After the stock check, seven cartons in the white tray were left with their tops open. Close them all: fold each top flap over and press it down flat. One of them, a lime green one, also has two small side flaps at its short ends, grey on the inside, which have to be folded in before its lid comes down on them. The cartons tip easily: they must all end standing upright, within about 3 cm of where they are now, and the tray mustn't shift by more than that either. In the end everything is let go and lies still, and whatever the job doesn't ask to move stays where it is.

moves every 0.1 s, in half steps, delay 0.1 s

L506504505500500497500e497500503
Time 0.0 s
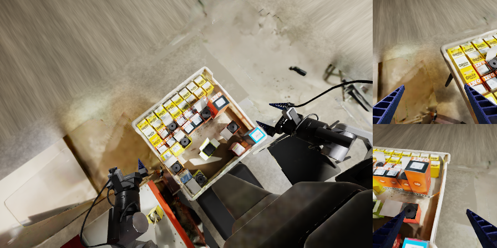C580 R589695298436557552563500577104e674612227 L436699241473561575594499534103e500656144

L523518519497502488500e490502515
L547534535492504475500e479504532
L568544547485504465500e471504546
L584550552478504460500e465504559
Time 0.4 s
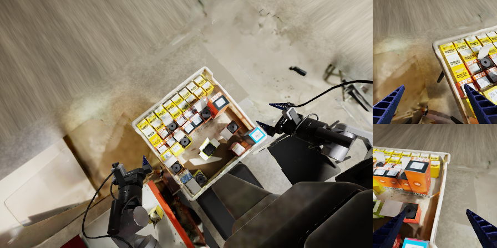C580 R589695298436557552563500577104e674612227 L443705246483567572593488534103e498656148

L594552549473504457500e462500567
L596550536464502458500e460494576
L589544520456500465500e459490580
L576534504450498473500e461484581
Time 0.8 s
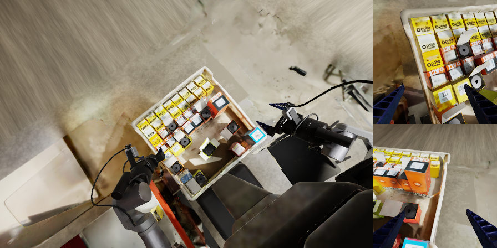C580 R589695298436557552563500577104e674612227 L462715254507584554586468539103e490656162

L557524489448494482500e463478581
L538510479448490492500e467474576
L519500469450488498500e472472570
L503492467455488505500e477470561
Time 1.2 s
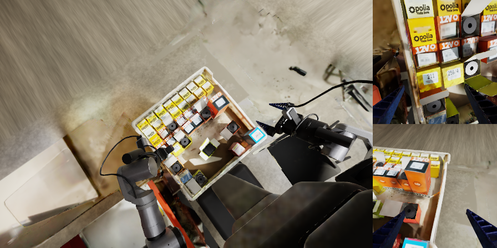C580 R589695298436557552563500577104e674612227 L474720251516597521579475556103e483651177

L492488468460488509500e482472552
L489486476470490509500e487478538
L492488488485494506500e494488521
L495496493495498503500e498496506
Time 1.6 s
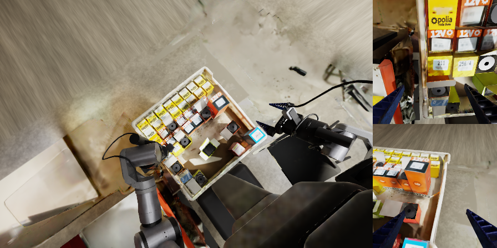C580 R589695298436557552563500577104e674612227 L473717245510599497574494566103e480647187

hold
hold
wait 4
R497502500499502502500e499502502
R493506499495504503500e498508506
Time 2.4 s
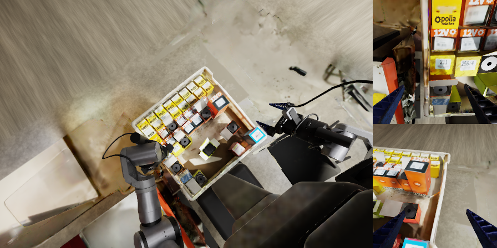C580 R589695298436557552564501577104e674612227 L473717244509599496574496567103e480646187

R486512499488506506500e496514512
R479518501481512511500e493522518
R470522502477516512500e490530522
R463528498472518513500e487534528
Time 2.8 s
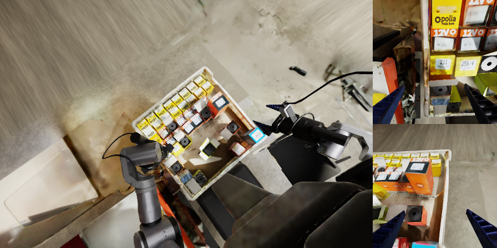C580 R586698298437559550569513571104e673616230 L473717244509599496574496567103e480646187

R454530494465520515500e482538535
R446532490462520516500e480540541
R442532487459522516500e475542544
R437534483455524515500e471542549
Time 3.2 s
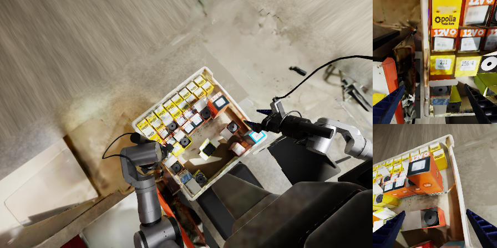C580 R576704296437565544576538553104e669623237 L473717244509599496574496567103e480646187

R433532477452524512500e466540555
R430528472451522510500e461538558
R431526468452522505500e457534560
R434524465453522501500e454530563
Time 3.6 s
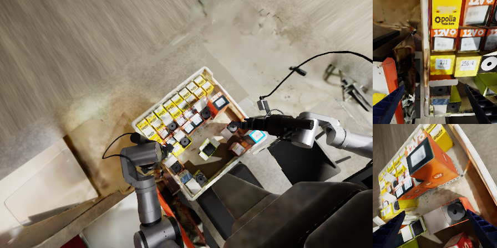C580 R563711291439573530579558520104e662631248 L473717244509599496574496567103e480646187

R440520462453520498500e450524565
R446516462454520494500e449520564
R455512464459520487500e443514565
R461506466461520484500e443508565
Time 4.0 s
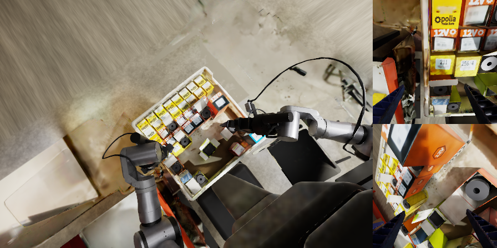C580 R552715283445583512582556485104e652636261 L473717244509599496574496567103e480646187

R471504469467520481500e443502562
R479502475472520477500e444496557
R488500477475520477500e443492555
R493496487479518475500e447488550
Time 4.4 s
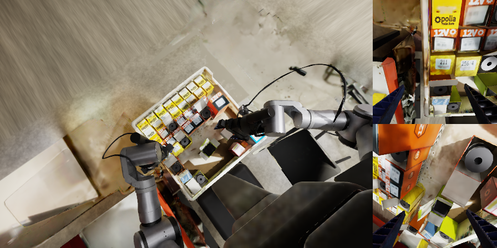C580 R547716276459591498584537459104e640636273 L473717244509599496574496567103e480646187

R502494491484518475500e448484546
R503492500489518476500e452482541
R510492500492516475500e457482535
R508490506496514479500e463482530
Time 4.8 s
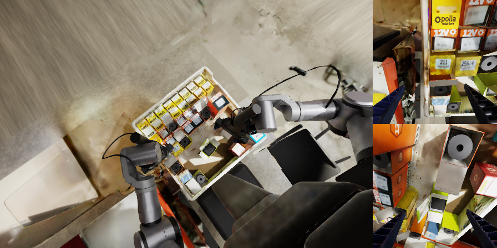C580 R547715274476597492581516444104e631633282 L473717244509599496574496567103e480646187

R507490503498512483500e468484523
R508492506498510486500e475486518
R506494505499508489500e482488513
R505496504501504493500e488494508
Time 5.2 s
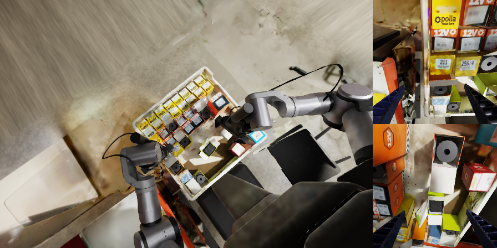C580 R549713275487599492577505437104e625630287 L473717244509599496574496567103e480646187

Re495498503
hold
hold
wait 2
R495510496500502500460 L503508505500500500460
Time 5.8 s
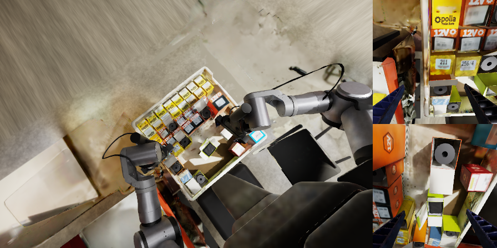C580 R550713275489599492577503436104e624629288 L473717244509599496574496567103e480646188

R492522491500502500460 L507518508500500500460
R490526490501500498460 L511522509498500499460
R493528489500500497460 L509522508498500499460e494492508
R493526489501500498460 L508522509501500498460e491492505
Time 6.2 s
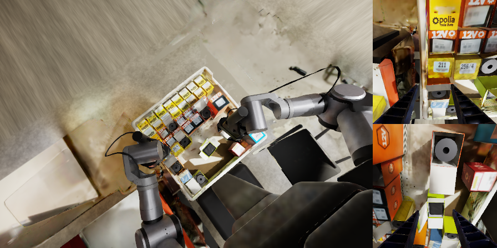C580 R548716274489599492576503435049e621632286 L474720246509599496574496567050e481646189

R492526494501502498460 L503524505500500500460
R493528492500502500475 L507524503500500500474
R497530495501502498493 L510524503500500500491
R499530492 L508524499
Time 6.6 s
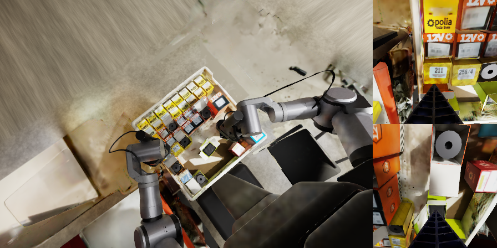C580 R546722272490599493576503435000e619635285 L475724247509600496574496567000e480646190

R498530493 L512516492
R500530497 L517508485e493502484
R500532497 L518496484e488500480
R500532497 L513490484
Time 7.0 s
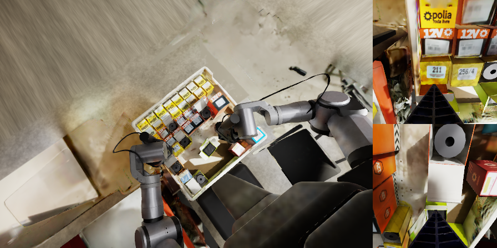C580 R545727271490599494576503435000e617637283 L477727246509599496574496568000e481646188

R503532497500502497500 L514486486
R501530498 L515488484
R500530497 L515488484
R498530496 L517490483e485494477
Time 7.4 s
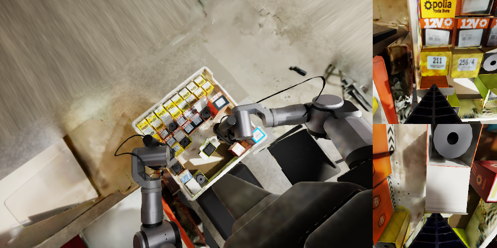C580 R544733271491599493575502434000e615640281 L480724243509600496574496567000e479647185

R493514489 L517492483e480492477
R490496484501500498500 L517494483502502501500
R485486483 L519496482
R481482482503498500500 L518500481
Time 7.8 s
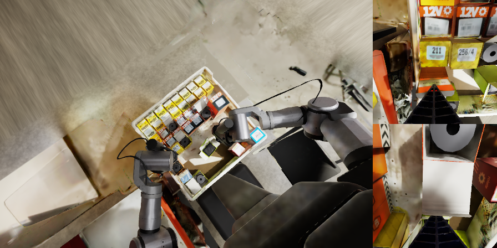C580 R543735268492599494575502434000e612641280 L483722240509600497574496567000e477646180

R481486482 L518502481
R479492478501498498500 L518504481502500501500e485492477
R481494482 L516506480e482490478
R481500482503500497500 L515510481
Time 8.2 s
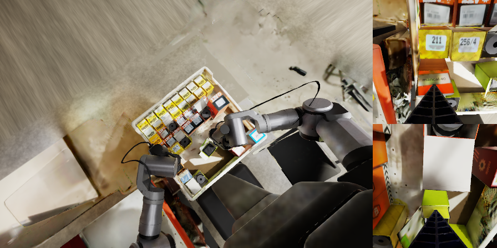C580 R539732264493600495575502434000e609642279 L486722236508600497574496568000e476647176

R483506483 L518514484
R485514483503500497500 L514518486
R490520490 L513518487502500501500
R493518492 L512520489e494496488
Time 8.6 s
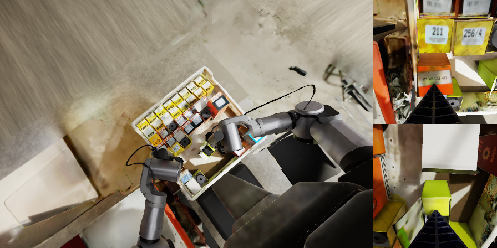C580 R536734260495600496575501434000e604644277 L489725233508600498574496567000e476647173

R496516499 L512522489e493496492
R499512502 L505520494
R500508500 L503518497
R502494501 L503514497
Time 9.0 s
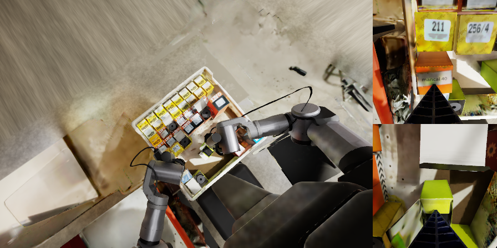C580 R535737260495600497575501434000e602645276 L490729232507600498574496567000e475647172

R503482503 L503512497
R506474505505502494500 L504508498
R507472508508502491500 L503504500
R502474507508500493500
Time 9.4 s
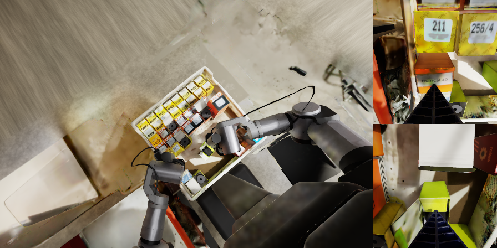C580 R536733260499600499575500433000e602644277 L490730231507600498574496567000e476647172

R507478508506502492500 L503490497
R509478508506502492500 L503478497
R506484505504500495500 L503482500
R506486505505500494500 L504484498
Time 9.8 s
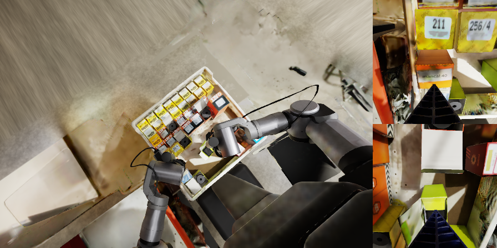C580 R538729262504600503574499432000e599643278 L490728231507600498574496567000e475647171

R512482510508502491500 L505480494
R512480510508502491500 L505480491
R513480513508504491500 L507480488e483486489
R514480511508502491500 L508482486e480484489
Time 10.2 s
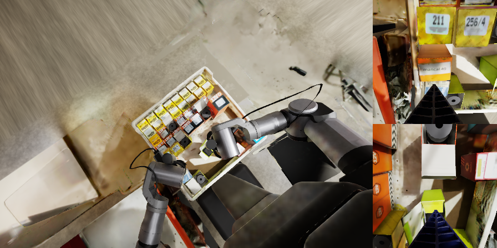C580 R541725264511599508572497431000e597642279 L491724229507600498574496567000e474646170

R514482511508502491500 L509482489
R511488509505502494500e486482514 L509488492
R506492505504500495500e488478518 L505494494
R507492508 L504498495
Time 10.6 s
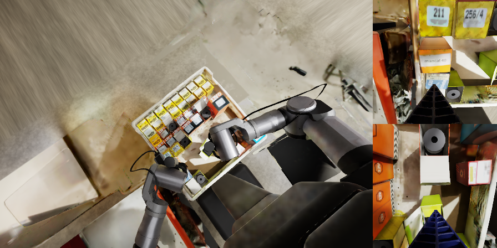C580 R543722266517598512571496429000e595640280 L492721228507600498574496567000e472644169

R506494505503500497500 L503498497e488488498
R508494506504502495500 L503498497e486486499
R506496505e490482512 L501496498
Re493484512
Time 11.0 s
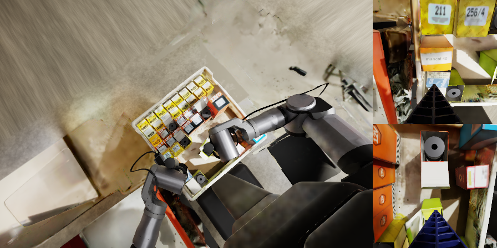C580 R545721267520597514570496429000e593638281 L492720227507600498574496567000e470642168

R501498506
hold
hold
L503502497501496498500e501502493
L509506489501484493500e504504483
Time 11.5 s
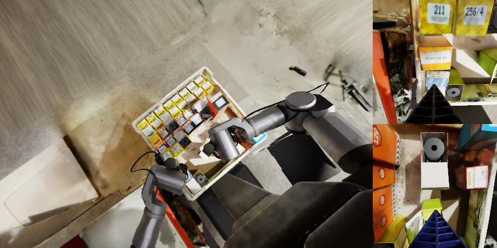C580 R545721267520597514570496429000e593636283 L493720227507600498574496567000e470642168

L518510478499468489500e508508468
L524512470497452485500e513510454
L529514464495440481500e516510441
L525512459493432477500e521506432
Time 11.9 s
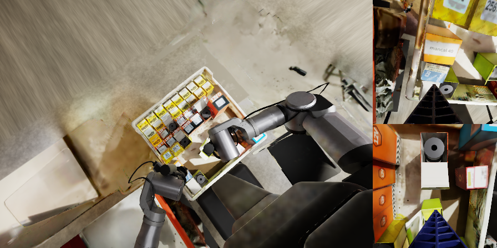C580 R545721267520597514570496429000e593636283 L497722222517599500551491585000e472643160

L523510455490426477500e524504425
L518508453488422477500e527498422
L515506453486422479500e529494423
L505504453485424480500e529488426
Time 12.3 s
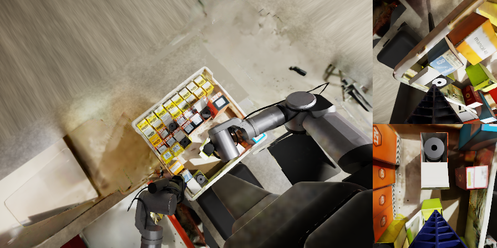C580 R545721267520597514570496429000e593636283 L502724213532595507496494600000e477644145

L501500454485430483500e529484431
L495498458486438486500e528484440
L496496466487448487500e523484452
L493498474491462492500e516486464
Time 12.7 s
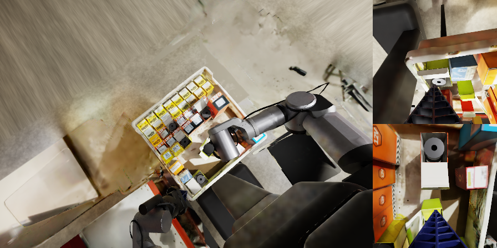C580 R545721267520597514570496429000e593636283 L502724204538591514449508586000e482641132

L495500483495478496500e510490478
L499500494498492499500e505496491
hold
hold
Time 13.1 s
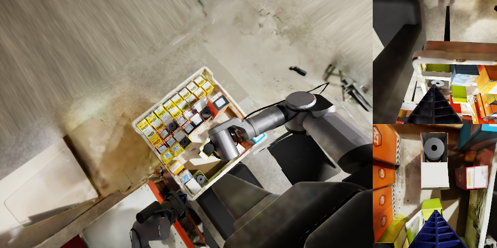C580 R545721267520597514570496429000e593636283 L502724201539591516438512578000e484639128

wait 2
R505512504 L502510501
R508522506 L505522504
R514528508 L509528505
R514528508 L508528506
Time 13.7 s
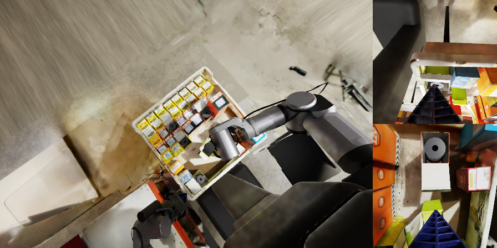C580 R545723268519597514571496429000e593636283 L502727202538591516438512578000e485641129

R514528508e503498503 L508528506
R512528507e502498501 L509528505
R510528510 L509528505
R508528509 L509526505
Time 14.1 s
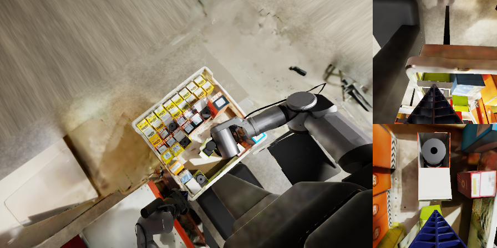C580 R548728270519597514570496429000e595637283 L504732203538591516438512578000e487643131

R511528506 L508524506
R514512508 L506520505
R517496514 L505518504
R516486513 L507516503
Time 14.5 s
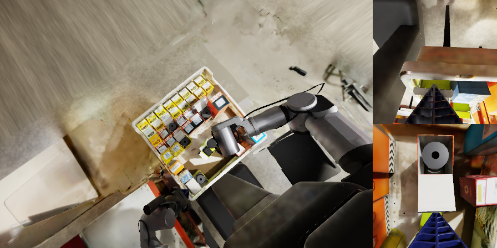C580 R550732272520597515570496429000e596637283 L505737204538591516438512578000e488646133

R511480509 L511514506
R512478510497500503500 L509500508
R514480514 L506488505
R514482514 L508480506
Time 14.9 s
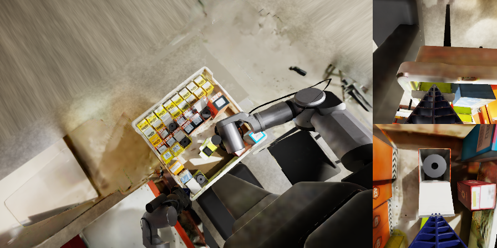C580 R553727275519597514570496429000e600634286 L507738205538591516438512578000e489647134

R516484513497500503500 L506476505497500500500
R519488515 L509474508
R519490515497500503500 L511476512497502503500
R517494514 L514478514
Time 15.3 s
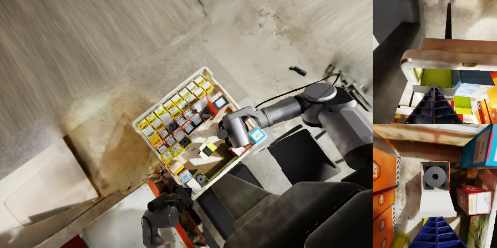C580 R556724278517598513571497429000e606631288 L508733207538591515438513577000e488646135

R519496518497500503500 L517478517497502500500
R520498516496500505500 L520482516496502502500
R522500518 L521484519
R520504516496502505500 L523486519497502500500
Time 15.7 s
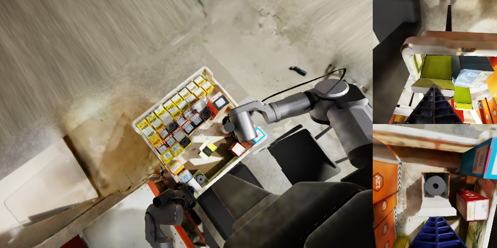C580 R560723282515598511571498430000e612629290 L511729209536593512438514577000e488648137

R520508516496502505500 L522490518496502502500
R520512516497500503500 L523494519496502505500
R517516514497500503500 L525496520495502503500
R519520515496502502500 L525500520496502502500
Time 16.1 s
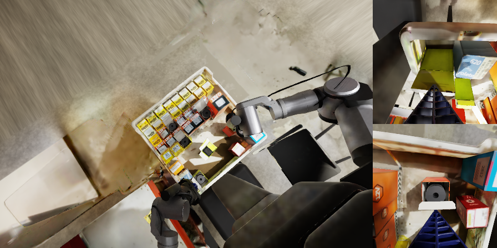C580 R563725285512599509571498430000e617627291 L516728213534594508438515577000e489650141

R517522514496502502500 L522506520496502502500
R514526511 L522512515493500502500
R514528508499502502500 L520514516495500503500
R511526506497500503500 L518518512495502503500
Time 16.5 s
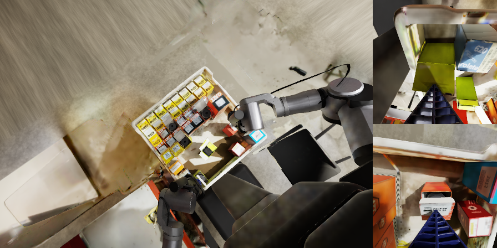C580 R566729288510599507571498429000e620627290 L520729217532595505438517577000e491653148

R507524503 L517522511
R507518503 L514524508496502502500
R506516499 L511526506496500502500
R504512498 L506522505
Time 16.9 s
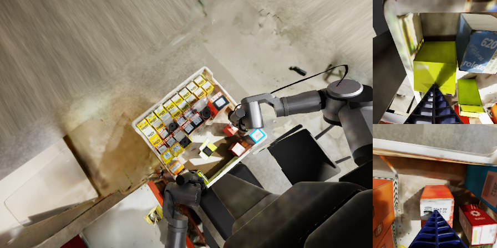C580 R567733289509599506571498429000e620628289 L523733219530595502438518577000e493656152

R503508497 L503516503497500500500
R503506497 L502512501
R503506497 L501510498
R503494497 L501508498
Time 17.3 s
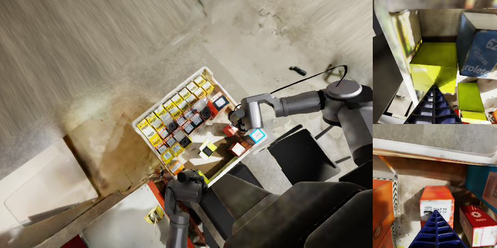C580 R567733289509599506571498429000e620628289 L523736220530595501438519576000e494656154

R503482497499498502500 L501504498
R500476497
R497476497499494502500 L500490500
R495478496497492503500 L500478503
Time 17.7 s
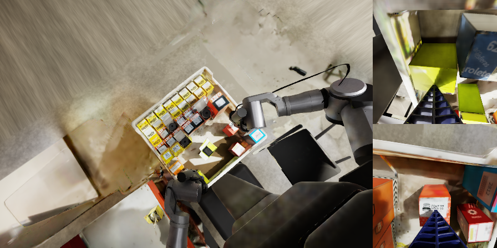C580 R568730288508599506572498430000e622627290 L523736220530595501438519576000e494656154

R498484499499494502500 L500478503
R496482499499494502500 L498478506
R495476496497492503500 L495476506
R495474496497492503500 L493474512
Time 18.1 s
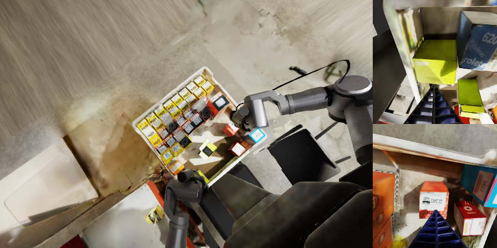C580 R567726288507600505575498434000e623624291 L523732220530595501438519576000e493656154

R497474495497492503500 L494476513
R494474495497492503500 L493476515
R494472495497492503500 L493476515
R494474495497492503500 L493476515
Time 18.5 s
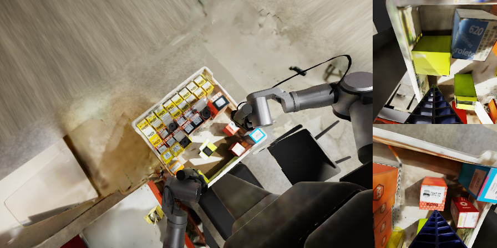C580 R567721286505600503579498439000e624621292 L522727223530595500438519576000e491656156

R497486497 L495486509
R497496500 L499496504e488496506
Le489496504
hold
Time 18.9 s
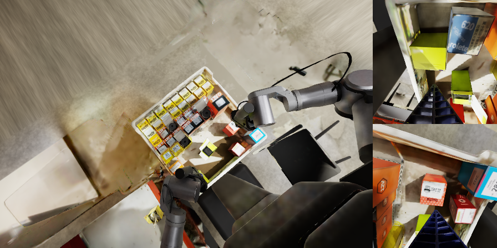C580 R566718286504600502581498441000e625620293 L521725224530595501438519576000e490655158

hold
hold
L497502523503508505500
L491506547507514508500
L491510565511518509500
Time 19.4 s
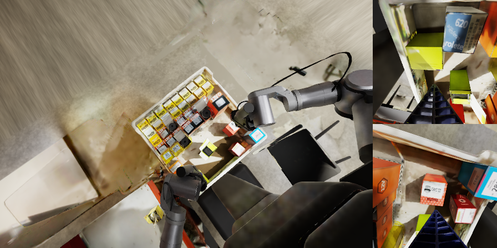C580 R566718286503600502581498441000e625620293 L521725227528596501441516579000e489655161

L489516568511520512500
L494512549507514508500
L501516531505510507500
L503524525505512507500
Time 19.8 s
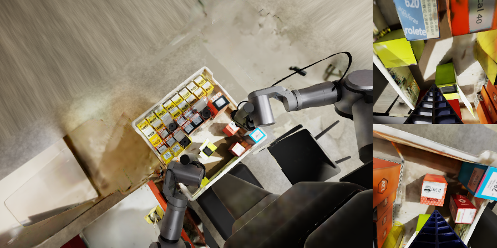C580 R566718286504600502581498441000e625620293 L519728239522597505450507586000e489655171

L511530522506512505500
L510534516506510505500
L517520514502506501500
L519504518
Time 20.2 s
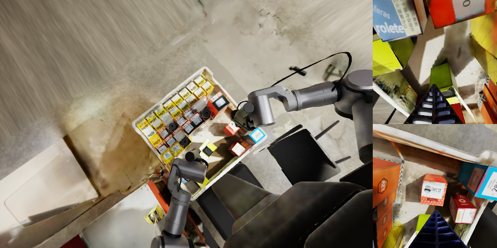C580 R566718286504600502581498441000e625620293 L521733243519598507456502590000e491656174

L520492523500504503500
L518488522499508504500
L521488525500512503500e494490539
L521492525500514503500e492486542
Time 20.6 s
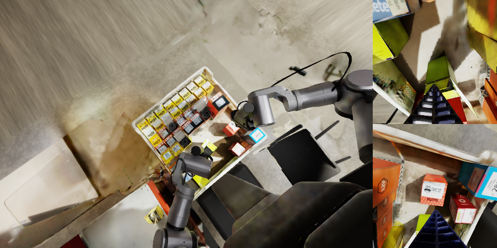C580 R566718286504600502581498441000e625620293 L525732248518598506460501592000e493656180

L520502523501516506500
L521508525501518506500
L518518519499514504500
L510522516500510503500
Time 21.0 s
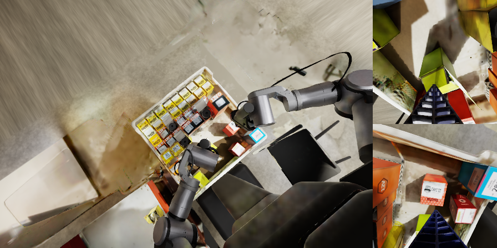C580 R566718286504600502581498441000e625620293 L530732252516599505471500596000e493654188

L505520507500508503500e497490520
L502516504e491488518
L497512500
L497510497
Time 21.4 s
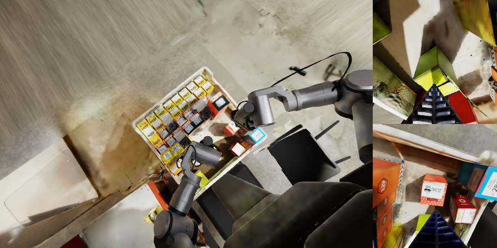C580 R566718286504600502581498441000e625620293 L531736254515599504475499597000e493652192

L496488499500506500500
L496466502500512500500
L492456509503522500500
L488456511504528501500e465472521
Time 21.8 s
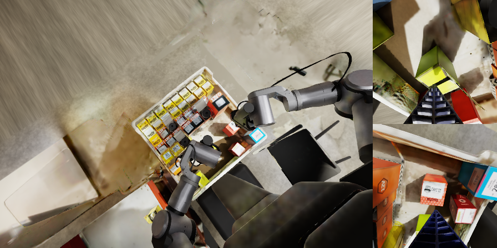C580 R566718286504600502581498441000e625620293 L530732254515599503482500598000e491651193

L483456512504530501500e464468522
L482456513506532502500
L482460513504530501500
L482464513504528501500
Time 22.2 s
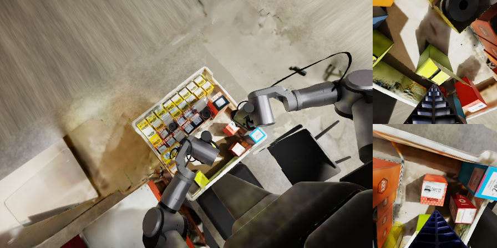C580 R566718286504600502581498441000e625620293 L528724256516599503504497600000e486646197

L487478510502514501500
L495494503
hold
hold
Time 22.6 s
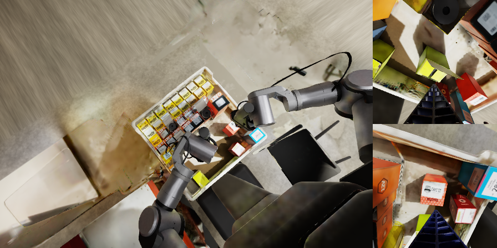C580 R566718286504600502581498441000e625620293 L525720257516599502513496599000e484643199

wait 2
L482496522503510500500
L466494542504520501500
L459502551503518503500
L464512548502516501500
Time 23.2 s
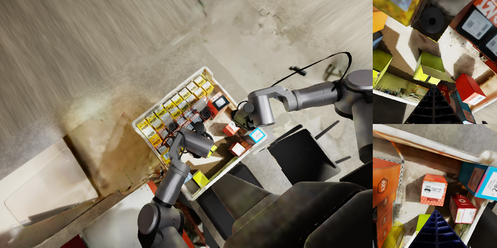C580 R566718286504600502581498441000e625620293 L521720263516599502523494597000e484641202

L483528530503516500500
L500540513503514500500
L520538491502510501500
L529528480500508503500
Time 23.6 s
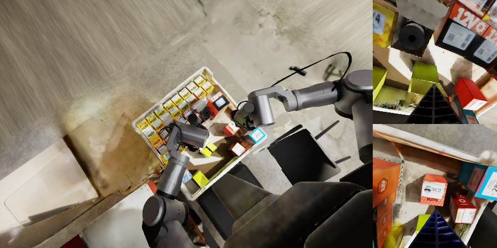C580 R566718286504600502581498441000e625620293 L519725268516599503534492594000e487639207

L538510472500508500500
L539496470501508498500e489502488
L538496466503512500500e486500489
L538500466503518503500
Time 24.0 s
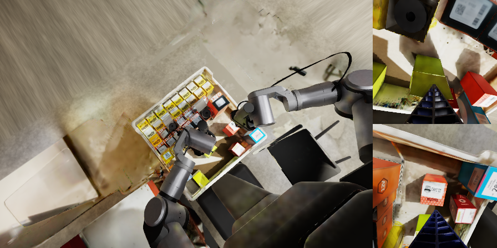C580 R566718286504600502581498441000e625620293 L527727262516599502539492592000e488642205

L539512467502518501500
L536524468503518500500
L527532476503516500500
L519536482500512500500
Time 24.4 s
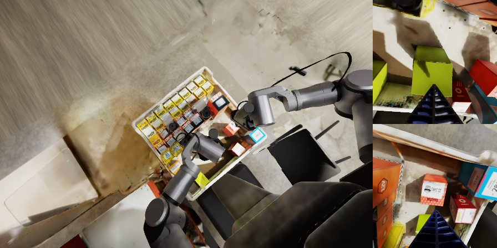C580 R566718286504600502581498441000e625620293 L534730256515599503551490586000e488643203

L509528489500506500500
L503520493500504500500
L500512497
L500510500
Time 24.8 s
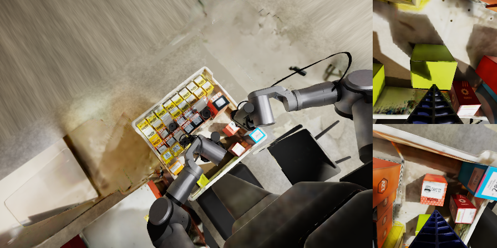C580 R566718286504600502581498441000e625620293 L536735255516599502555490583000e490645203

L500506500
Le493494505
L493486502e485486506
L483468505
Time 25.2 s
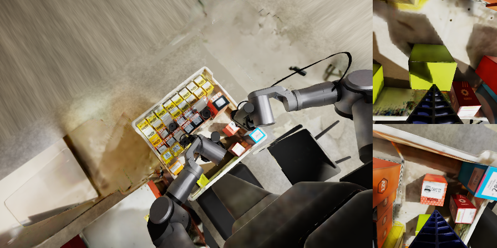C580 R566718286504600502581498441000e625620293 L536735255516599502555490583000e489644203

L468450518507506508500
L456440526513512513500
L447440531514514514500
L444444532513514513500
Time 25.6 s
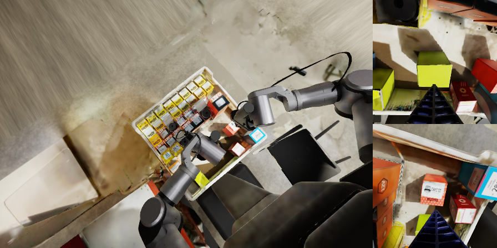C580 R566718286504600502581498441000e625620293 L528725258510599506560489579000e484639204

L453456527510512510500
L465466521509508508500
L484482510505504504500
L495494503
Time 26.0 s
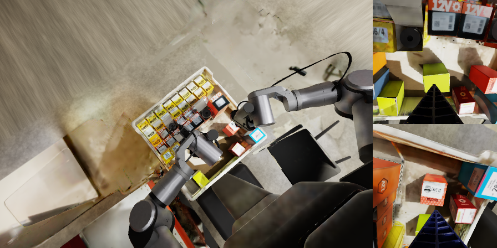C580 R566718286504600502581498441000e625620293 L520717263504599512566488574000e478635204

hold
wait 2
L501504473498500499500
L504510447498502496500
L505518430495502493500
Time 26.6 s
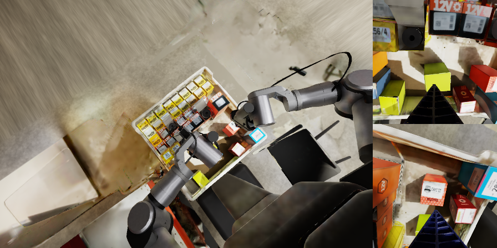C580 R566718286504600502581498441000e625620293 L520717260504599512567488574000e477635202

L509518428492502491500
L509516428492502491500
L505510455497502495500
L506514454496502492500
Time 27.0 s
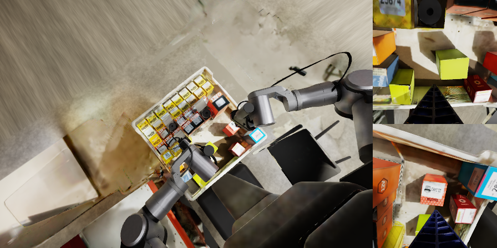C580 R566718286504600502581498441000e625620293 L521721246510599508567488573000e472637193

L508518442495502491500
L505524427492502491500
L508514455495502493500
L505520455495502493500
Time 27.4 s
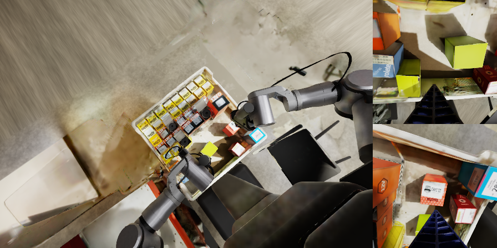C580 R566718286504600502581498441000e625620293 L522724236515599504567487573000e469638186

L508530445495502491500
L505538427492502491500
L505522455495502493500
L503528467
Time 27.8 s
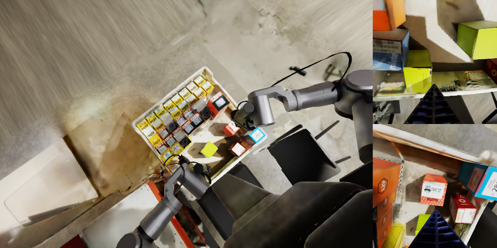C580 R566718286504600502581498441000e625620293 L523730225521598500568486572000e468639179

L503542467
L502538468
L499522489
L499514502
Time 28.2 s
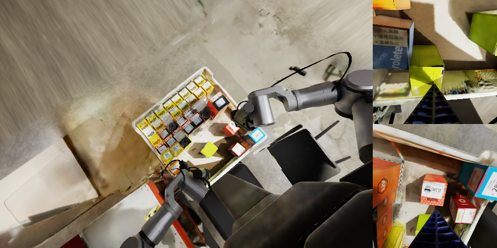C580 R566718286504600502581498441000e625620293 L523736220522598499568485572000e469641176

L500512497
L500510497
L500510497
L500506497
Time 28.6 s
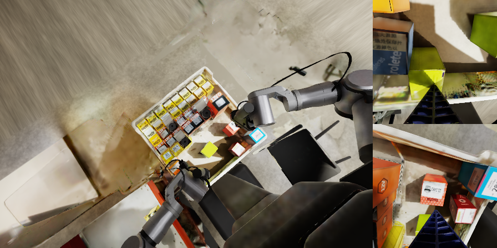C580 R566718286504600502581498441000e625620293 L523738220522598499568485572000e470641176

L500504497
L496482499
L493460499
L480442509500502503500
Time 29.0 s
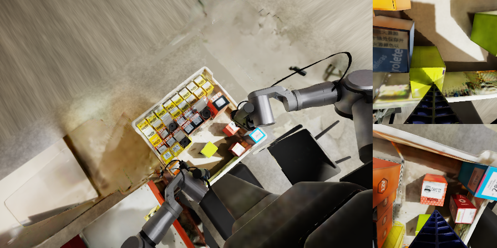C580 R566718286504600502581498441000e625620293 L523735220522598499568486572000e469640176

L469438513501502506500
L453450521502502507500e478476498
L443464523502504507500e481478498
L455478518
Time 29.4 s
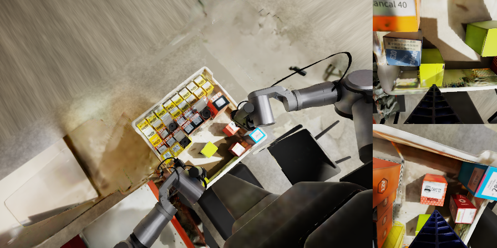C580 R566718286504600502581498441000e625620293 L515725222518598499570488571000e464635176

L451490520501500506500
L437496521501502508500
L430496523501502508500
L433506523501502508500
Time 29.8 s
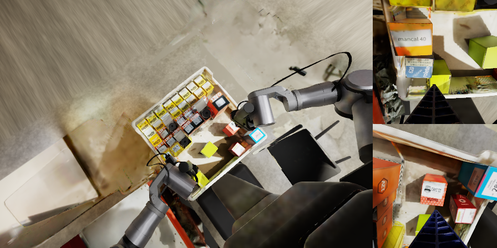C580 R566718286504600502581498441000e625620293 L505722226514599499572491569000e462631177

L432516525501502508500
L451514517501500506500
L467520512
L471532510
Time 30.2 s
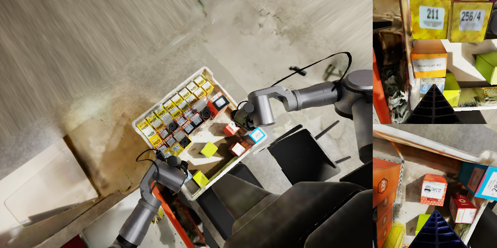C580 R566718286504600502581498441000e625620293 L493725230509600499573493568000e461630178

L481528505
L494520498
L501514498
L498512499
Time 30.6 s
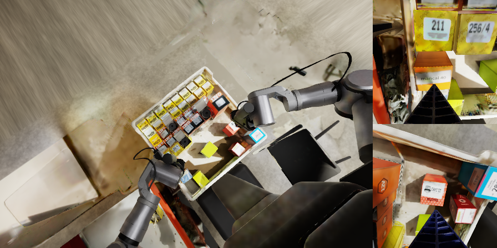C580 R566718286504600502581498441000e625620293 L490729232509600500573493568000e462631179

L498510499
L500510497
L500506497
L501506498
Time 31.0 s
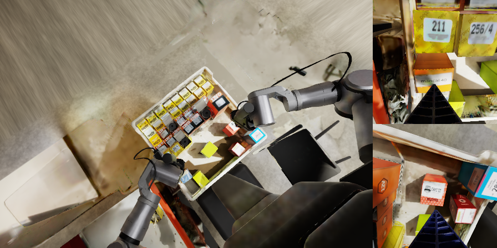C580 R566718286504600502581498441000e625620293 L490731232509600499573493568000e463631179

L501482511503498503500
L501458524
L499436558512496504500
L499430584519492508500
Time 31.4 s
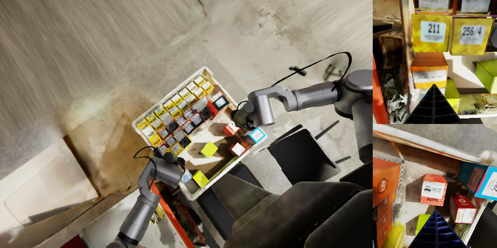C580 R566718286504600502581498441000e625620293 L491725235508600502572493569000e462630180

L501442578518494507500
L503456564512498504500
L499478533506498502500
L498494512e503506500
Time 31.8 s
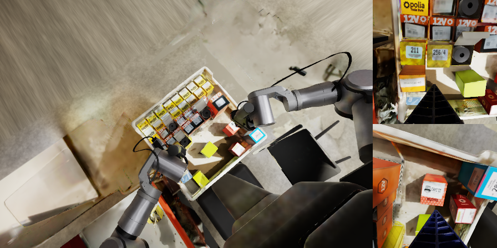C580 R566718286504600502581498441000e625620293 L491715249504599512570489571000e461627185

hold
hold
hold
hold
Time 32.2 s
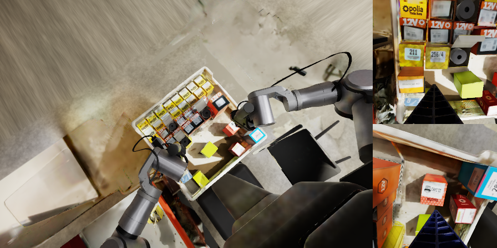C580 R566718286504600502581498441000e625620293 L491714250504599513569488571000e462628186

L490504525
L481510549
L476510568
L473510568502500501500
L472510570
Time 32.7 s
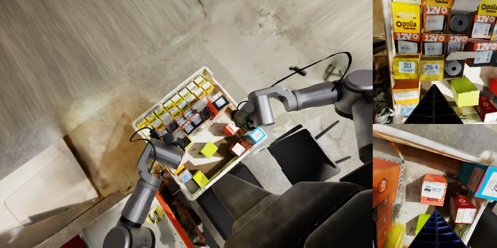C580 R566718286504600502581498441000e625620293 L488717260504599513570488571000e465628193

L481506543
L484504546
L481508559
L486504553
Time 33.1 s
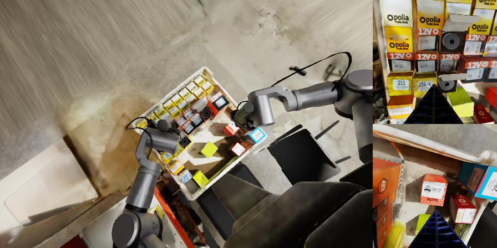C580 R566718286504600502581498441000e625620293 L484718271504599513570488570000e471628202

L494514533499498502500
L505526532
L520534523
L524540509
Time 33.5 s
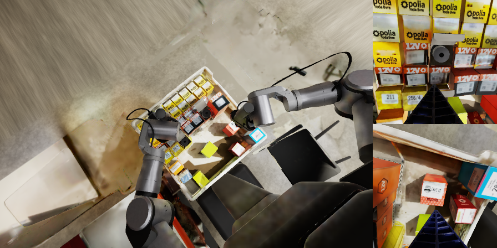C580 R566718286504600502581498441000e625620293 L484722279503599513570488570000e479629210

L529524490
L530506478
L532494469498504499500
L538490466
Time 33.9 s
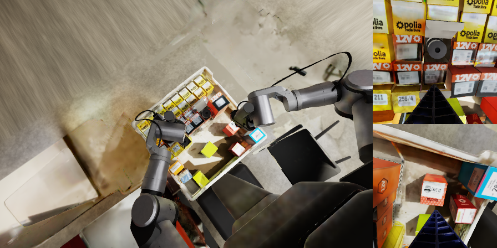C580 R566718286504600502581498441000e625620293 L490726277503599513570489571000e480631210

L537496463
L538504462497502500500
L537518463496504499500
L532528469
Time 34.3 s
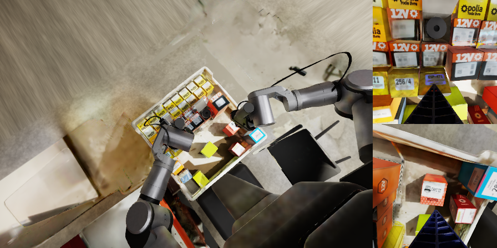C580 R566718286504600502581498441000e625620293 L497725270503599511571490570000e477633205

L522534476497502500500
L518536484
L509526492
L503518493
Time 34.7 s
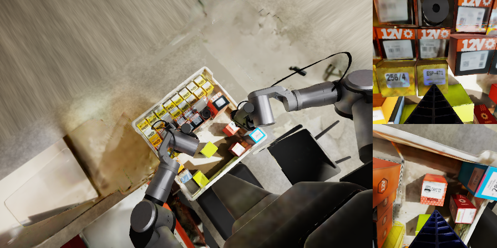C580 R566718286504600502581498441000e625620293 L502732266504599510572491569000e479636204

L500512497
L500512497
L500508500
L500506500
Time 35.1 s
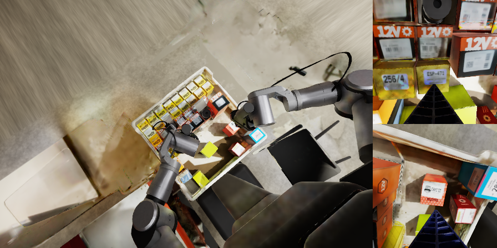C580 R566718286504600502581498441000e625620293 L502733265504599509572491569000e480636204

L489482507504500501500
L479458517510500503500
L462438531523502506500
L455432543534504509500
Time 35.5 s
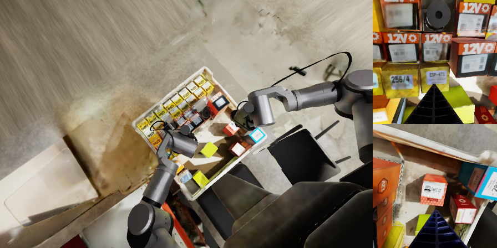C580 R566718286504600502581498441000e625620293 L498728268502599515572488568000e476635201

L456444539532504511500
L467454535529504508500e474496462
L483474517515502504500
L497492503
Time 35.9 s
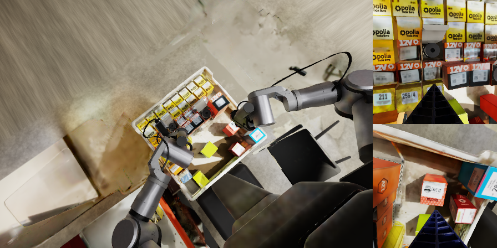C580 R566718286504600502581498441000e625620293 L489718275495593536575480563000e469632194

hold
hold
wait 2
R496500502502496501500e499500502
R482502506502488504500e488500503
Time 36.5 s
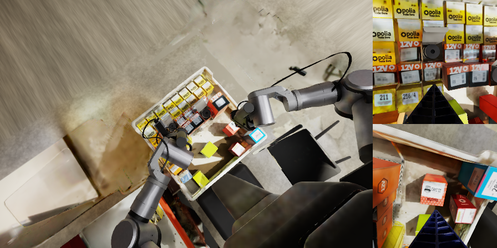C580 R566718286503600502581499441000e624620293 L489717275495593536575479563000e468632194

R462502513502478504500e471502507
R443500521505468504500e453502511
R426498528508458506500e440498511
R418496532509452508500e433494510
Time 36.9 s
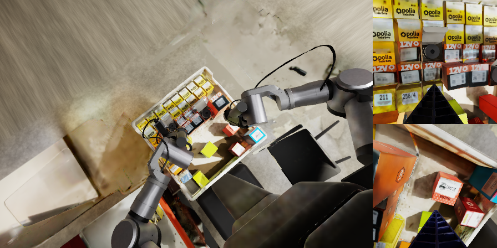C580 R557718289499600505591503459000e617620294 L489717276495593536575479563000e468632194

R412492537512448504500e426488510
R405486539515446504500e418484506
R402480539516446505500e421480503
R408476539519446502500e423476500
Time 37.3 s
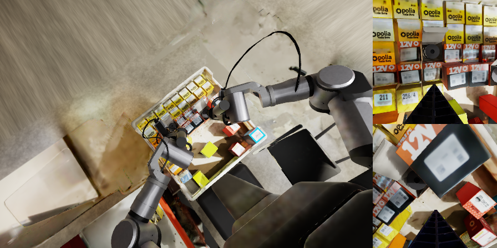C580 R538716296492599512600509499000e602617296 L489717276495593536575479563000e468632194

R413472538520450501500e427474495
R422470537519456502500e437474493
R434472531517464501500e449476493
R453478524514474498500e459482493
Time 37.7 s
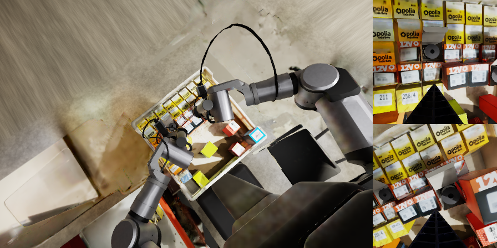C580 R520711303484597521593507535000e589613295 L489717276495593536575479563000e468632194

R472488513508484499500e477490494
R491496508503494500500e491496498
hold
hold
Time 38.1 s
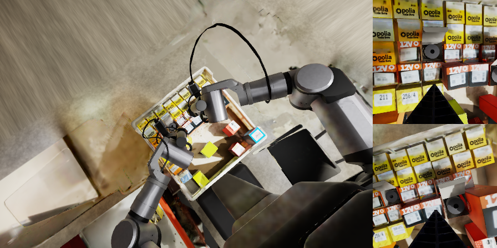C580 R515708305483596524589505545000e584611294 L489717276495593536575479563000e468632194

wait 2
R497504510500498500500 L494502511
R492510519501496498500 L488502521503500500500
R490512525501496498500 L482502526504498501500
R491512524501494498500 L481504523503498503500
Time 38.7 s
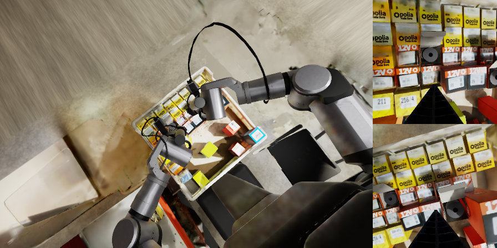C580 R514709308483596524588504547000e582611293 L488717278496593537575478563000e469632195

R492512527501496498500 L483504525503500503500
R491514524500496500500 L481504523
R494514523502496501500 L481502523503500503500
R495516522501496498500 L480502525505498504500
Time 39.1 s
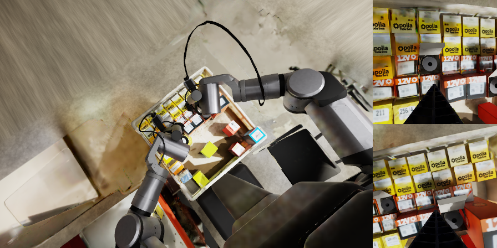C580 R512712313482595524586503551000e580613291 L485718283494592539575478562000e471632198

R494518521501494498500 L481504523
R494518523501496498500 L481504523503500503500
R499522520501496498500 L480502525
R499524517500496500500 L478502524504500501500
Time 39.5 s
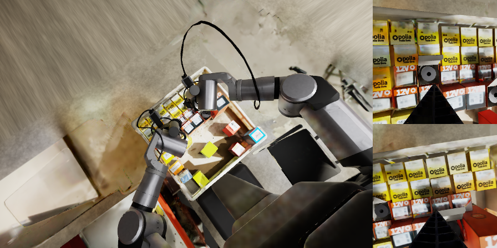C580 R510715318482595525584502555000e577615289 L482718288493591541575478562000e472632201

R503528512500496500500 L478502524
R504528511501496498500 L480504522503498503500
R507528508501494498500 L480502525
R507530508501496498500 L477502522503498503500
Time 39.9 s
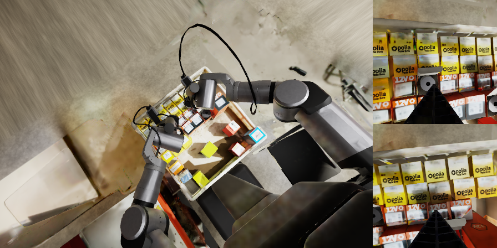C580 R510720321481595525581501559000e574619286 L479719293492590544575477561000e474631203

R505532507501496498500 L475502521503498503500
R507530501 L478506521503500503500
R512528502498498499500 L478508521
R515512491 L478512518503498503500
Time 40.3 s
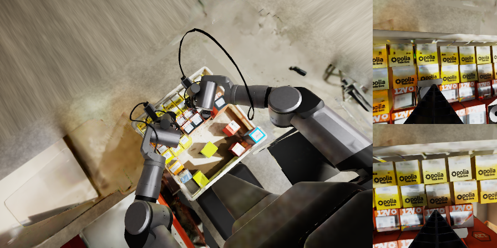C580 R511726322481595525579500561000e573622284 L475719298491589546576476561000e477631207

R517496483 L478514518
R519488479 L483522512503500503500
R516486477498498496500 L482524509505498504500
R516484477497498495500 L489530501
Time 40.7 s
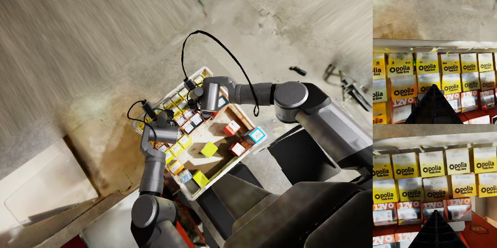C580 R515725319482595524579500561000e577621287 L472722302490587548576476560000e481632210

R515486478497498495500 L493532499
R519488479497498495500 L499528492
R519490477497498495500 L503520487
R520494478497498495500 L512512479498500499500
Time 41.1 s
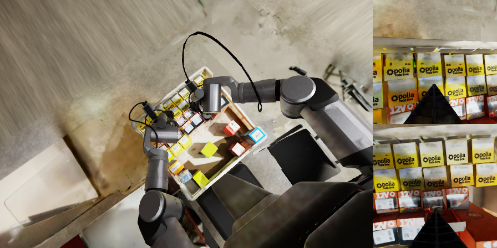C580 R518722315485596522579499562000e580618289 L472728302489587549576476561000e485633212

R519498477497498495500 L516502477497502497500
R520498478497498495500 L516496477496502499500
R520500478497498495500 L520500475494502498500
R519502479497498495500 L521504473493502497500
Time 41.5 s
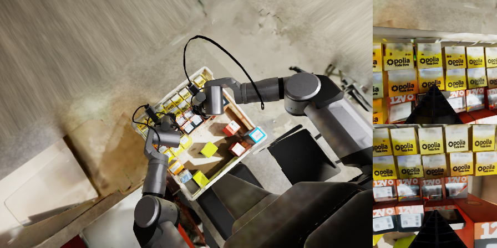C580 R522721310488597519578497562000e582617291 L475727298490588547575476561000e482634208

R519506477493498492500 L518506474493500497500
R522508476493498489500 L517506475493500497500
R519512479495498491500 L516510474491502495500
R518516481495498491500 L514514476489502494500
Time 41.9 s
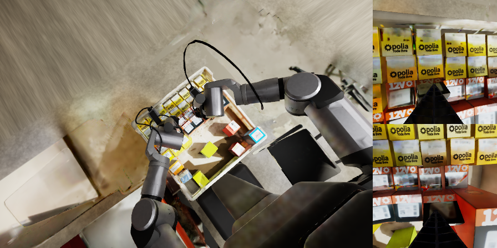C580 R526722306493599515577495564000e582617291 L480728293493590542575477562000e480635206

R518522481495500491500 L513516477488500496500
R517526483493500492500 L512518482488500496500
R516528487495500493500 L510522485489502494500
R513528490497500495500 L505524484491500495500
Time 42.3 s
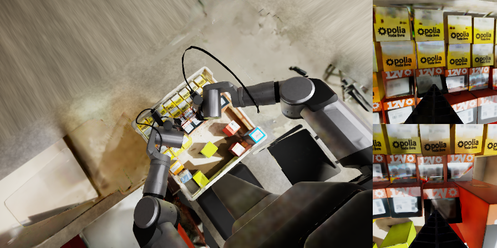C580 R528726303498599512576494565000e580619289 L483732289498594535575478563000e482635208

R509524492 L502524488493498497500
R507518495498500496500 L502522491493500497500
R504514498 L497516495
R504512498 L494514498
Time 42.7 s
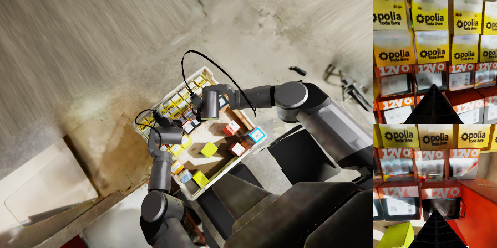C580 R529730302501599510575492565000e578622287 L485736287501595530575479563000e487635211

R504508498 L494510498
R504508498 L494510498
R504502498 L494510495
R503498497 L494510495
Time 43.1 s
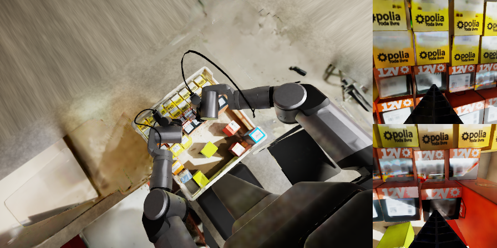C580 R529730302501599510575492565000e577622286 L485736288501596529574479564000e488635212

R504488495 L493498492
R501478496 L493486492
R498474499 L493478489
R497474497499502502500 L498476490497500500500
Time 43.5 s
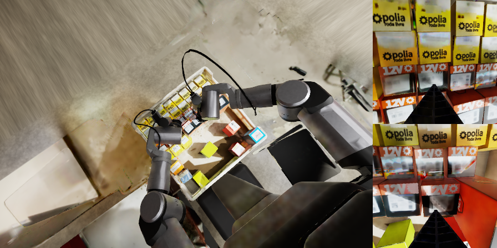C580 R530727302502599510576492565000e579620288 L484734287501596530574480564000e485635211

R497474495 L497476488496500499540
R497474495497502503500 L495474491496502499540
R495472493497502503500 L493474489496502499540
R497472495496504502500 L493474489497500500540
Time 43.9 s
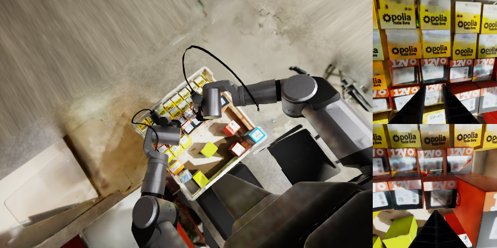C580 R529722301500600509577494564000e581617290 L484729284502596526574481565037e480633208

R495472491496502502540 L493474489497500500540
R497472495499502502540 L493476487496502499540
R495472493499502502540 L493476487496500499528
R493472492497504503540 L490476487496500499514
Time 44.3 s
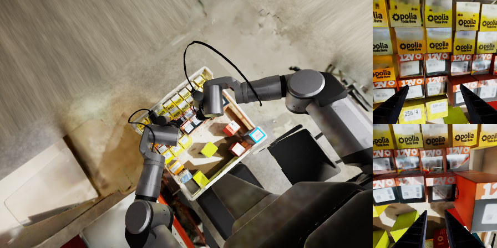C580 R529717300500600507578496562038e582614292 L483724282502597523574483565094e477631207

R493472492497504503540 L493474487
R496472492499502502540 L491474485497500500500
R496472492499502502527 L494478485496500499500e483480496
R493472492497502503512 L493478487496502499500e484480497
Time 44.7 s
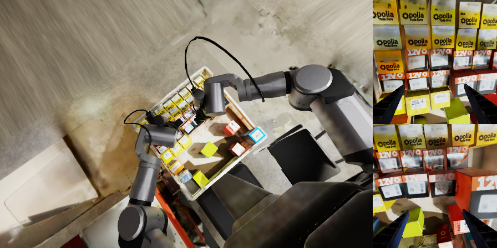C580 R528711298498600506580498560096e584611294 L482719279503598521574484566103e473628205

R493470492 L488476486496502499500
R493472492499502502500 L493478484
R497484495 L493486492
R500494497 L497496497
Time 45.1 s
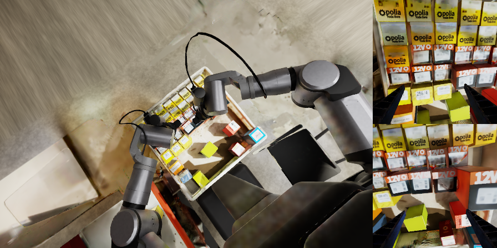C580 R527706297497600505581499559102e585609295 L480714276504598518574484565103e470625203

hold
hold
hold
hold
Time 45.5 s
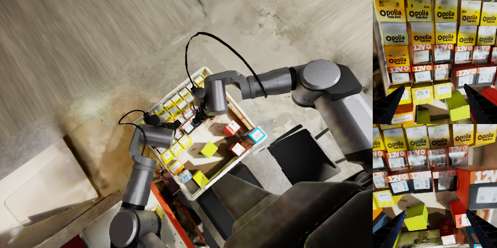C580 R527706297497600505581500559102e585608295 L480714276505598518574484565103e469625203

hold
hold
hold
hold
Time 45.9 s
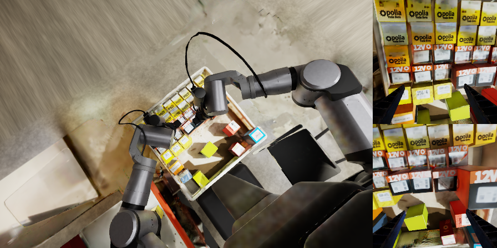C580 R527706297497600505581500559102e585608295 L480714276505598518574484565103e469625203

hold
hold
hold
hold
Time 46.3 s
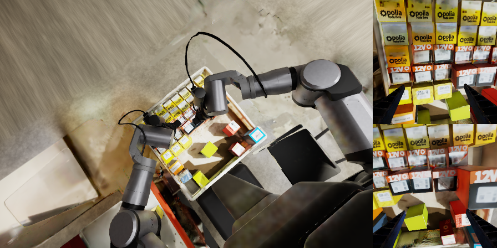C580 R527706297497600505581500559102e585608295 L480714276504598518574484565103e469625203

hold
hold
hold
hold
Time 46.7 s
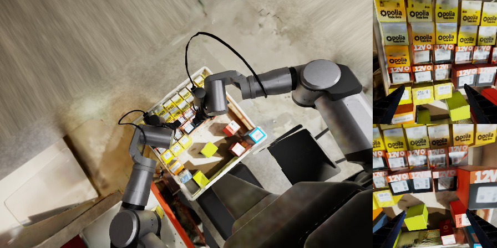C580 R527705297497600505581500559102e585608295 L480714276504598518574484565103e469625203

done
